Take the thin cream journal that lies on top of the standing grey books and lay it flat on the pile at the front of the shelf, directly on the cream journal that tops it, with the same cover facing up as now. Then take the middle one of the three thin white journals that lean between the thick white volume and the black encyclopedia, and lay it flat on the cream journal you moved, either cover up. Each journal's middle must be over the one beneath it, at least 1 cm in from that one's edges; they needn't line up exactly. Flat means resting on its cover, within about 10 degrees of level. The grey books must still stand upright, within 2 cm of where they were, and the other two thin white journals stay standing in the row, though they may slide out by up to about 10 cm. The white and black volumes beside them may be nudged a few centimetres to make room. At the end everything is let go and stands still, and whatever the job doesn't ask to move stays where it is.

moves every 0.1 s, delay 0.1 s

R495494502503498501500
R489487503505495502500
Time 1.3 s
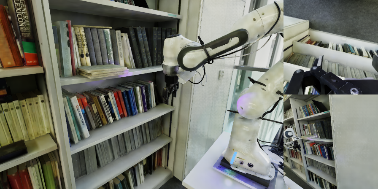C518 R542579461506598519441519421088e647486405

R474469508512488505500
R461451512518482507500
R450436515523477509500
R446428516526474510500
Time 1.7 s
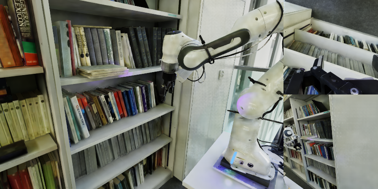C518 R537574463500596527447523419088e647487405

R444425517527473510500
R444425518528473510500
R443426519528473510500
R443426520528473509500
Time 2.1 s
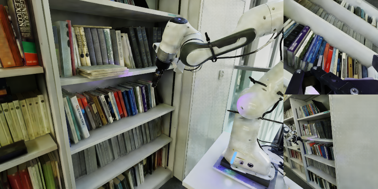C518 R518551467476583550467542415088e648487403

R442427522528474509500
R440429523529474509500
R436432525527476508500
R433435526524478507500
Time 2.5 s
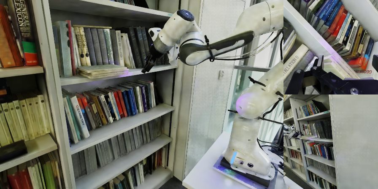C518 R501530472452562561482562423088e645487403

R429437528522479506500
R425438530521480506500
R422439531521480506500
R420439532520480506500
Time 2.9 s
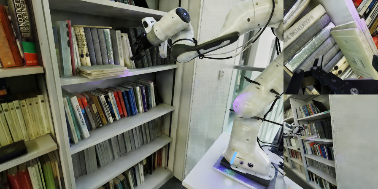C518 R483512478434543562491577437088e635485407

R421441531519481506500
R422441530518481507500
R435451525513485507500
R448460520509488507500
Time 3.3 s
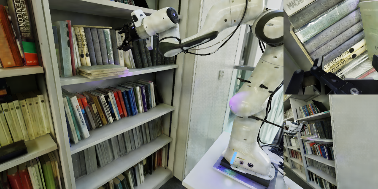C518 R464498485422528556498588453088e621483419

R466472513504492505500
R479480507502495504500
R488485502501497503500
R493488500502498502500
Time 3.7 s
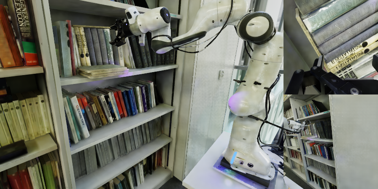C518 R455492489417523551498590456088e614483429

R495489500
R496491502
R497493503
R498496503
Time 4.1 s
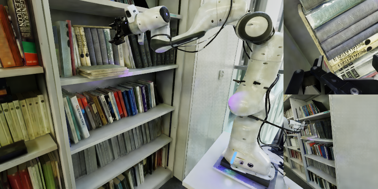C518 R453490489416521551498591458088e613484430

R499499501
hold
hold
hold
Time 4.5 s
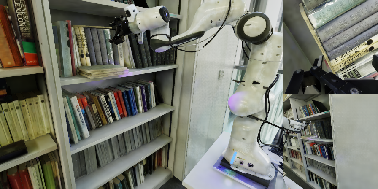C518 R453489490416521550498591458088e613484431

hold
hold
hold
R471495490
R440489481500501500500
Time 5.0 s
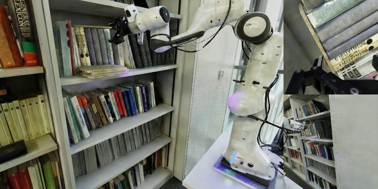C518 R452489489416521550497591458088e612484432

R430487498
R429489519
R438496541
R444503551
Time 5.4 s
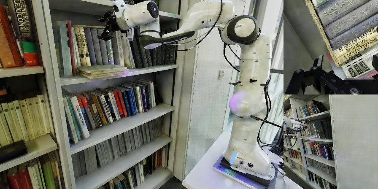C518 R438484487416519551495591458088e603488442

R452508543
R458510531
R468510516501500497500
R476510507502500497500
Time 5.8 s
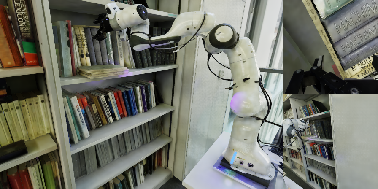C518 R428485500416520551495590456088e592497454

R483512499503500497500
R488514496503500497500
R491513495503501497500
R493510494502501497500
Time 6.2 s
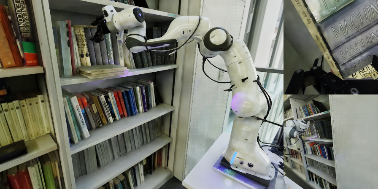C518 R424487503416520550495590457088e587501458

R494507494
R494506494
R494506494
R494506494
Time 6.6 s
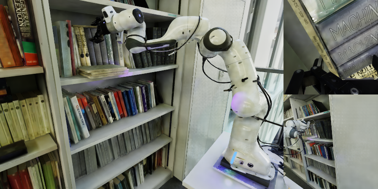C518 R423488503416520550495590457088e587501458

R495506494
R496505495
R497505497
R498505499
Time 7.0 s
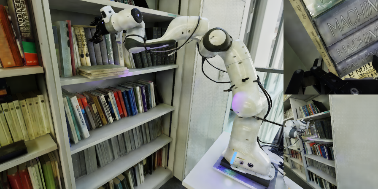C518 R422488502417520551496591458088e586501457

R499505499
R499505499
R499505499
R499505499
R499505499
R499505499
R499505499
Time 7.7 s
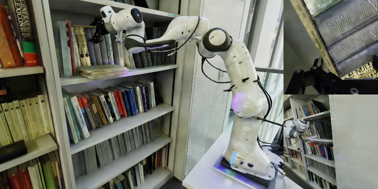C518 R422488502417520552496591459088e586501456

R499505499
R499505499
R503505495
R507505492
R510505489
R512505487
R515505485
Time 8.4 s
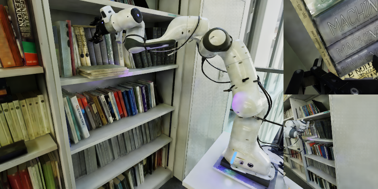C518 R422488501417520552496591459088e586501456

R517505485
R519504485
R521504487
R522504488
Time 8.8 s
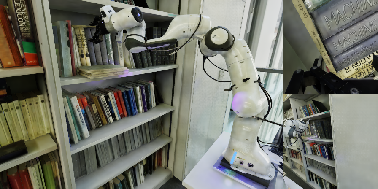C518 R423489498417521551498591459088e588499455

R523504489
R524504490
R524504490
R522502493
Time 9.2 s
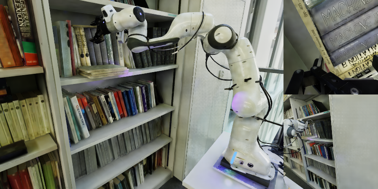C518 R426489496417521551498591459088e590497453

R520501495
R517494498
R514488500
R514485504506504500500
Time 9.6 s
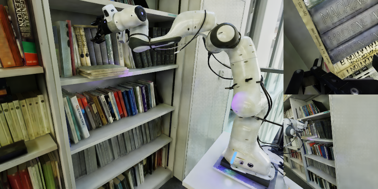C518 R427489494417522551498591458088e592496451

R514482509514509498500
R514479513522513497500
R514475515525516497500
R513470516526516498500
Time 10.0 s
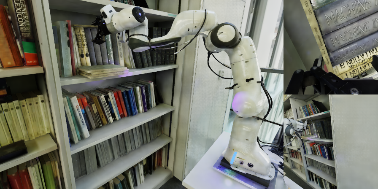C518 R428489496421519559500595469088e591495450

R512466517526516499500
R511467515522513501500
R509469513517510502500
R507474510511506504500
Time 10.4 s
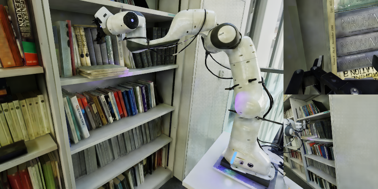C518 R430486499431508572504600492088e589496447

R506477509507503504500
R505479507504502505500
R505479506503501505500
R504479505503501505500
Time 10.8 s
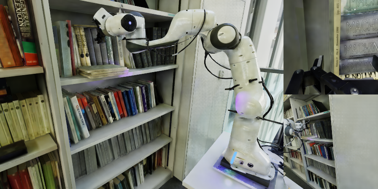C518 R430485500434505575505600498088e588496446

R504479504503501505500
R504483504502501505500
R503489502501500503500
R502495501
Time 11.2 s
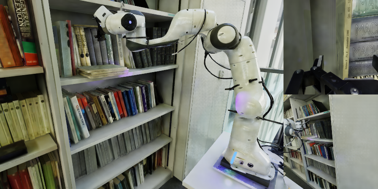C518 R431481501434501575501600500088e588496446

hold
hold
hold
hold
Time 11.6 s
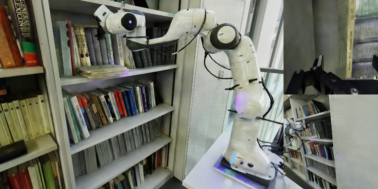C518 R431480502434500576500600500088e588496446

R501501500500500500460
R501501500500500500460
R501501500500500500460
R501501499500500500460
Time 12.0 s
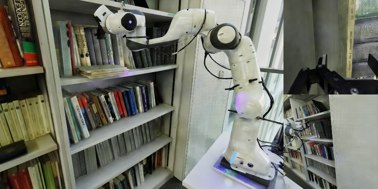C518 R431480502434500576500600500071e588496446

R501501499500500500460
R501501499500500500460
R501501499500500500460
R501501499500500500461
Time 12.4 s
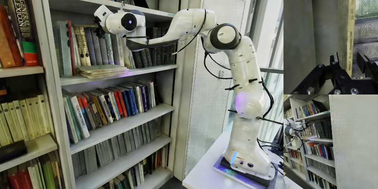C518 R431480502434500576500600500034e588496446

R501501499500500499470
R501501499500500499480
R501501499500500499489
R501501499500500499490
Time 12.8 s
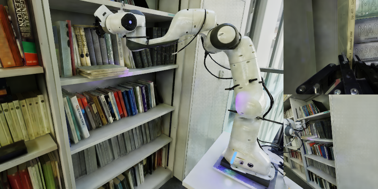C518 R431480502434500576500600500010e588496446

R501501499500500499490
R501501499500500499490
hold
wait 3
R506500495
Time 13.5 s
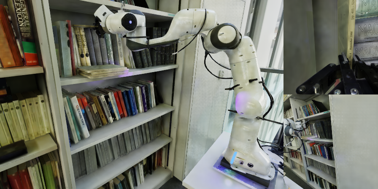C518 R431480501434500575500600500010e589496446

R511499489
R522498478
R531497469
R546497457
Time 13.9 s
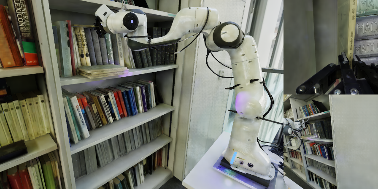C518 R433480498434501575501600500010e592493444

R558496449
R568496443500500502490
R575496440
R570507448
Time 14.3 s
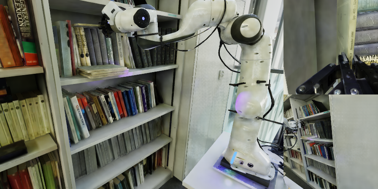C518 R445480483433502574503600499010e605486433

R564518456501501503490
R545541474
R528558487
R512570495500499503490
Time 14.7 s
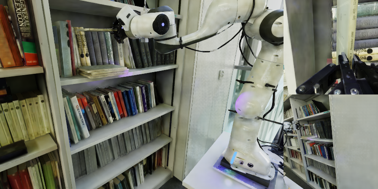C518 R462489470434502575503600500010e620483419

R501574499501499503490
R496570500501499504490
R492565499502499505490
R489547497502499505490
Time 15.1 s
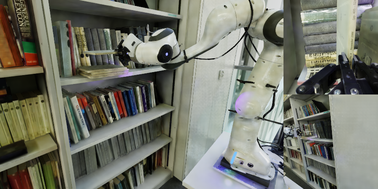C518 R466513471434504575505600499010e622483418

R487531496501499505490
R486514495501499506490
R486503495502498506490
R486499494502498506490
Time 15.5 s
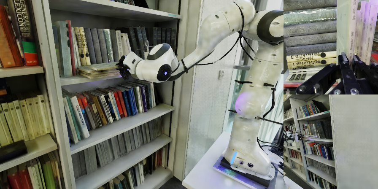C518 R467532472435504575505600498010e617483421

R486500494502498505490
R486499494501498504490
R486497494501498503490
R486496494501498503490
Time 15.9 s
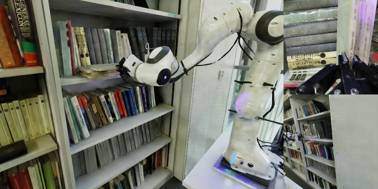C518 R467534472435502576503600499010e616483422

R486496494501498503490
R486496494501498503490
R486496494501498503490
R487496494500498502490
R488496495
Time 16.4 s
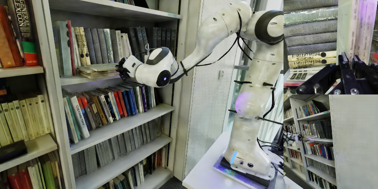C518 R466534471434501575501600500010e615483422

R490496497
R493496499
R497496501
R500496502
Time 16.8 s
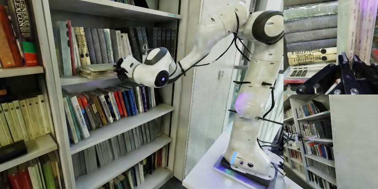C518 R463534470433501574501600500010e613484423

R502496501
R502496501
R502497500
R502497500
R502497500
R502497500
R502497499
R502498499
R502498499
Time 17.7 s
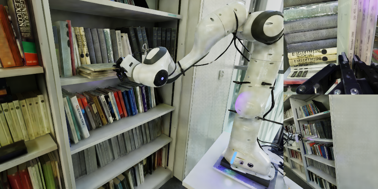C518 R463533470433501575500600499010e613484424

R502499500
R502500500
R502501500
R502502501
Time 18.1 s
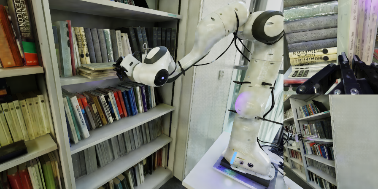C518 R463532470433500574500600499010e613484423

R502502501
R502502501501500500521
R502502500501500500521
R502501500501500500521
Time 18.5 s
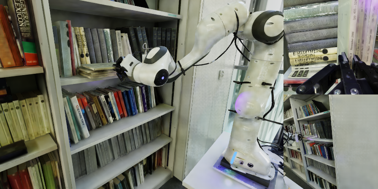C518 R463532470433500574500600500010e614484423

R502502500500500500512
R507505494
R512507489
R523508475
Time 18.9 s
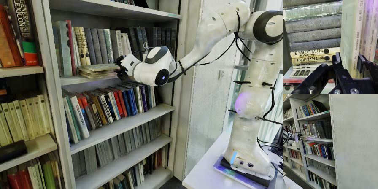C518 R464532470433499574500600501031e615483422

R532508462
R539494474496500503500
R543478492494500506500
R545460518492500509500
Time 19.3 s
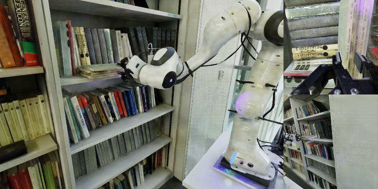C518 R471532463432500574501600501031e622483417

R546448536489500511500
R542444545488500512500
R537444549487499513500
R525449553488498512500
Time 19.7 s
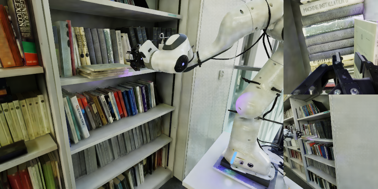C518 R481518472432499574493600495031e634484409

R513453557489498511500
R498456564489497510500
R485457569489497509500
R476461570490497509500
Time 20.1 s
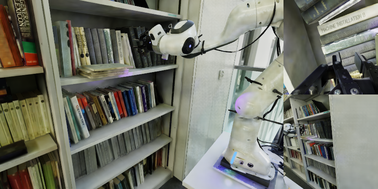C518 R491501489433498574483597486031e640485408

R470464571490497508500
R468475558491496507500
R469483545493496505500
R473493528495496503500
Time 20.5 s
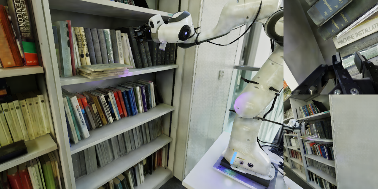C518 R490488509432499574475594479031e634482417

R477499515496497502500
R481502508496497502500
R484503505497498502500
R485503504497498502500
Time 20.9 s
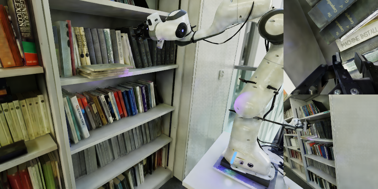C518 R487486514431499573474594477031e630482421

R486503504497498502500
R487504504498498501500
R490503503
R493501502
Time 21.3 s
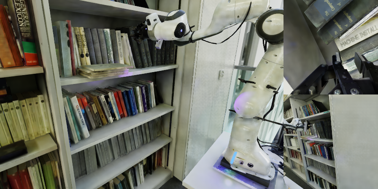C518 R485486514430500572473593474031e628482423

R497500500
R500498498
R502499497
R502499498
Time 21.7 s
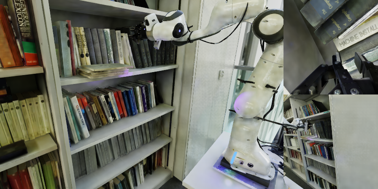C518 R483487515430500571473593474031e627482424

R503500498
R503500499
R503500499
R503500499
R503500499
R503500499
R503501499
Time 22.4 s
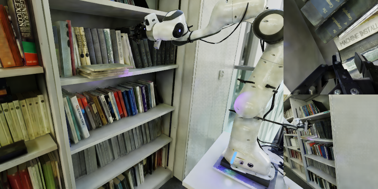C518 R483486515430500571473593474031e627482424

R502502499
R502502500
R502502500
R502502500
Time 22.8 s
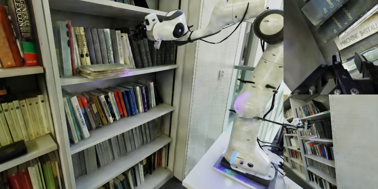C518 R483486515430500571473593474031e627482424

hold
hold
hold
hold
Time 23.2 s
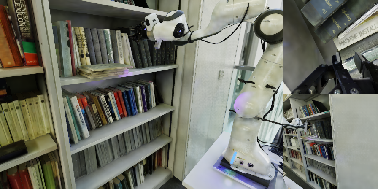C518 R483487514430500571474593474031e627482424

hold
R494497509500501500489
R488495518500501500489
R478493528500501500491
R468492536
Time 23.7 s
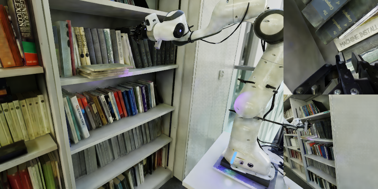C518 R483486516430500572473593474020e626482425

R461494541
R458497544
R466501535
R476503525
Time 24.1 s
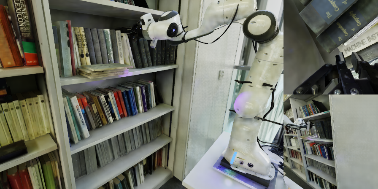C518 R477485524431499572472592474020e620482431

R484502515
R489498509
R491496506
R492496505
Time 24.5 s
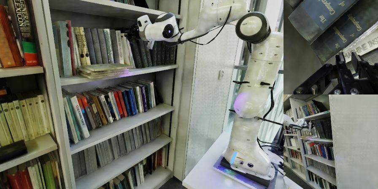C518 R474487528431500573472592473020e616483435

R492497505
R492497505
R492498505
R493500504
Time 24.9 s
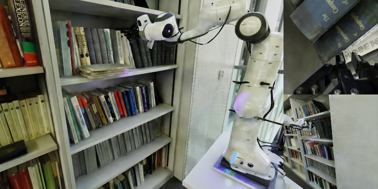C518 R473486529431500573472592474020e616483435

R495501502
R497501500
hold
R501499498
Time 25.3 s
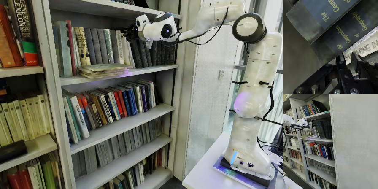C518 R472486530431500572473593474020e614484437

R501499498
R502500498
R502500498
R502500499
R502500499
R502500499
R502500499
R505499500
R507498501
R509500503
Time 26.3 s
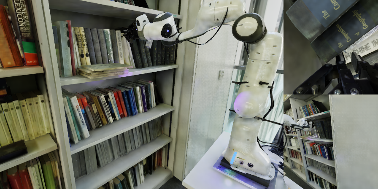C518 R472486530430500572473593474020e614484437

R509502504
R508507503
R508510504
R509512504
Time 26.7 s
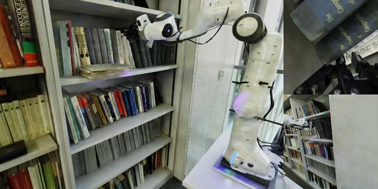C518 R472486530430500571475594475020e614484437

R509513504
R507509503486501514500
R506504501474501527500
R504504502465501536500
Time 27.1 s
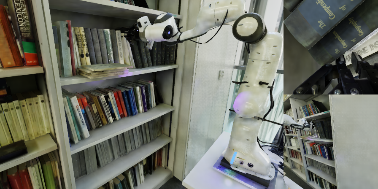C518 R473488531430500571470590470020e615484437

R503505504461501540500
R504508505460501541500
R504512506459501541500
R504518507470501529500
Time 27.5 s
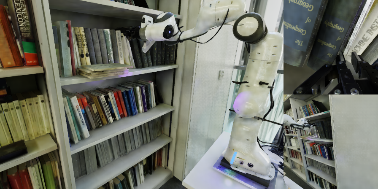C518 R473486530430499571444563446020e615484437

R505523507482501517500
R504521506490501508500
R503517505494501504500
R502513504496501503500
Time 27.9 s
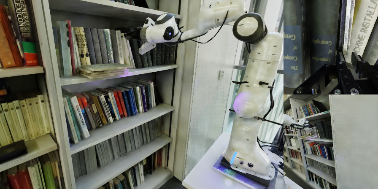C518 R474489531430499571433535434020e615484437

R501510503497501502500
R501510503
R501510503
R501509503
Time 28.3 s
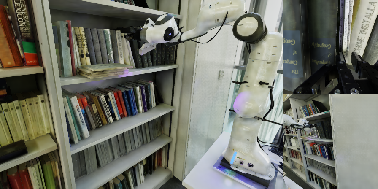C518 R474490532430500571432532434020e615484437

R500506502
R500503501
hold
hold
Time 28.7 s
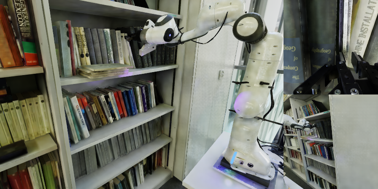C518 R475492532430500572432531433020e615484437

hold
hold
hold
hold
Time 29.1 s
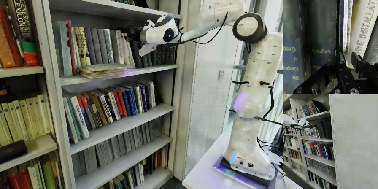C518 R475492532430500572432531434020e615484437

R500500501500500500480
R501499501500500500480
R501498501500499500483
R499499498500499500492
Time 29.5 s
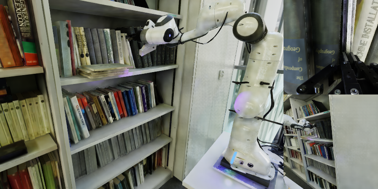C518 R475492533431500573431531435007e615484437

R499499498500499499494
R500498499500499499494
R505497493500499499494
R510497487
R519496478
R528495468
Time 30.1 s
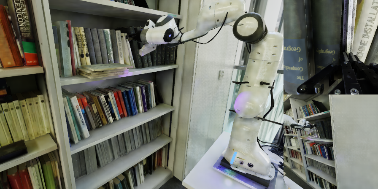C518 R476492533431500572431531435007e616483436

R540495456
R549495447
R555495441
R558495437
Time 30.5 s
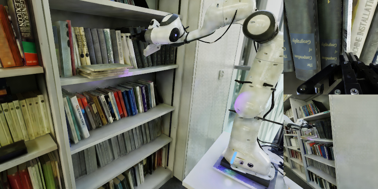C518 R483492526431500572431531434007e623482429

R559494435
R560494435
R559494436
R559494437
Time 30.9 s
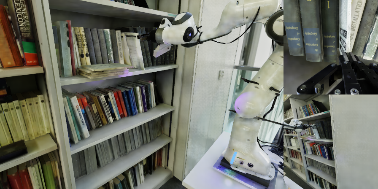C518 R497492511431501572432530434006e637483416

R551493446
R543491455
R530490470
R519490481
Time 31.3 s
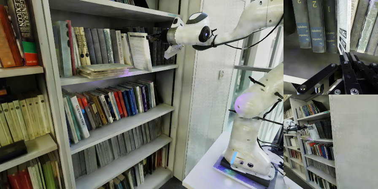C518 R508493499430501572432529433006e649487405

R510490490503500499494
R505490494503500499494
R503489495
R503489495
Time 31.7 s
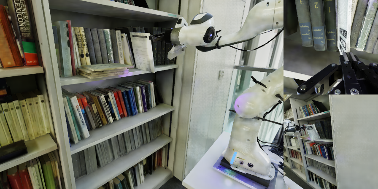C518 R512493496431501572431529433006e653490401

R503489495
R503490496
R502491497
R500495498
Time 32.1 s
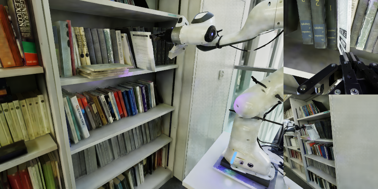C518 R513491495431500572432531434006e653490399

R499497500
R498500501
R498500501
R498500501
R498500501
R498500501
R498500501
R498500501
R498500501
R498500501
R498499501
hold
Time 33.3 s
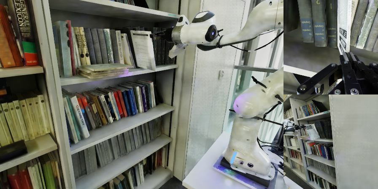C518 R513490494431500572432531434006e653491399

hold
hold
hold
hold
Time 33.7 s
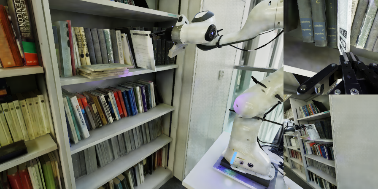C518 R513490494431500572432531434006e653490399

hold
R497501496502500498494
R493502492503500496494
R482503482508501490494
R473504474512502485494
R463505466517503480494
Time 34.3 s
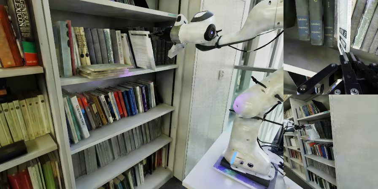C518 R510491491430501571434538435006e652490398

R457506462521504477494
R455506461523504475494
R454506461524505474494
R453509464524505474494
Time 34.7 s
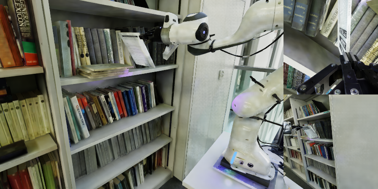C518 R498492479431502572444561444006e647491394

R451512466524505474494
R449520468523505475494
R446525471522505476494
R444533473520505476494
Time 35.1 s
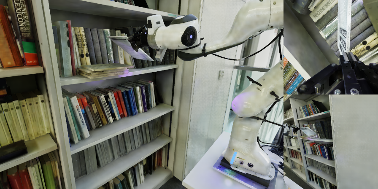C518 R483498464433502575464587466006e638488397

R442537475520504477494
R440540477520504478494
R439540477520503478494
R446537482516502482494
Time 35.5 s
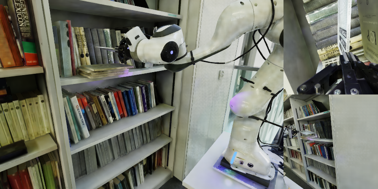C518 R467510453437501577486598487006e623486405

R452534486511501486494
R461532493505501492494
R468535496502501496494
R477533495
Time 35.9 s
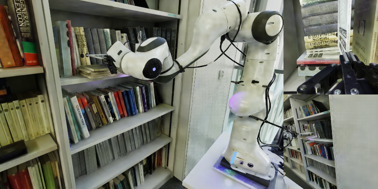C518 R456520450438499579498600500006e607485426

R485529491
R492520489
R497511488504500500494
R499503488504500501494
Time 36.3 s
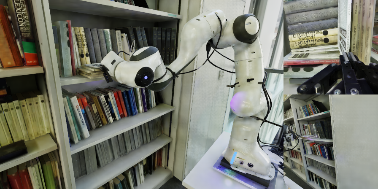C518 R451530451439503579501600497006e597489438

R500501488503499501494
R500501489503499501494
R500501489503499501494
R500501489503499501494
R500500489503499501494
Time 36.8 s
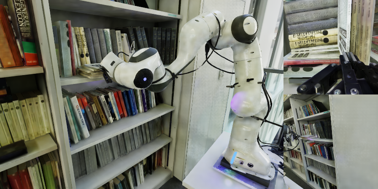C518 R451531451439503579501600497006e596490439

R501500490503499501494
R501499493
R502499497
R503498501
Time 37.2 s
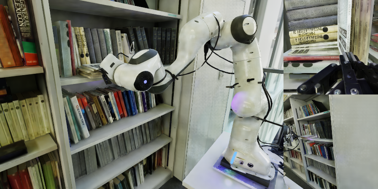C518 R450531447438501578501600499006e595490439

R503498502
R503498502
R503498501
R502498501
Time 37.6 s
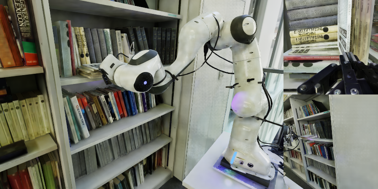C518 R450531448438501579501600500006e595491439

R502498500
R502498500
R502498500
R502498500
R502498501500500500523
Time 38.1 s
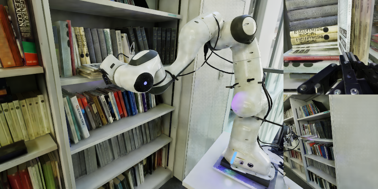C518 R450531448438500579500600500006e595490438

R502498501500500500523
R501500501500500500522
R500503501499500499513
R505507494499500499505
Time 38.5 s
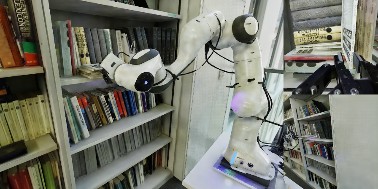C518 R451529447438498579499600501027e596490437

R511508488
R524507474
R535505461
R537502460
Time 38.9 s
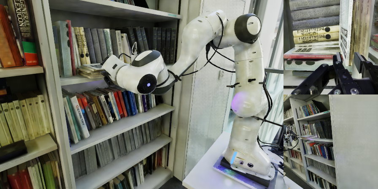C518 R454531444438499578500600501029e598489435

R534500466
R524500481
R514501493
R505503499
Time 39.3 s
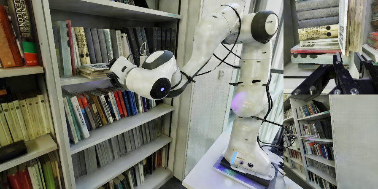C518 R463530434438498578499600502029e605486426

R501504501497500499500
R498505499496500499500
R498505498496499499500
R498504496496499499500
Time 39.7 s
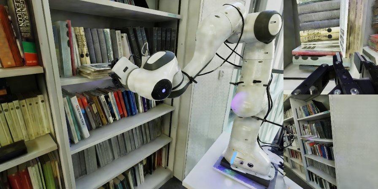C518 R464530435439497579499600503029e606485425

R498502497
R498499498
R498497499
R498497500
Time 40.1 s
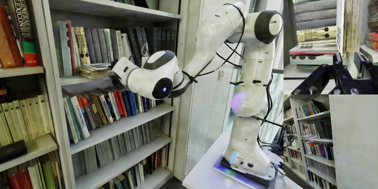C518 R464532434438500579500600500029e607485424

R498498500
hold
hold
hold
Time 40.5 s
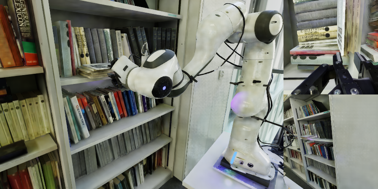C518 R463531434438500579500600500029e607485424

hold
hold
hold
hold
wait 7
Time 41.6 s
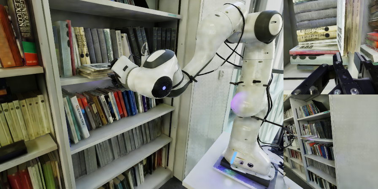C518 R463531434438500579500600500029e606485424

done
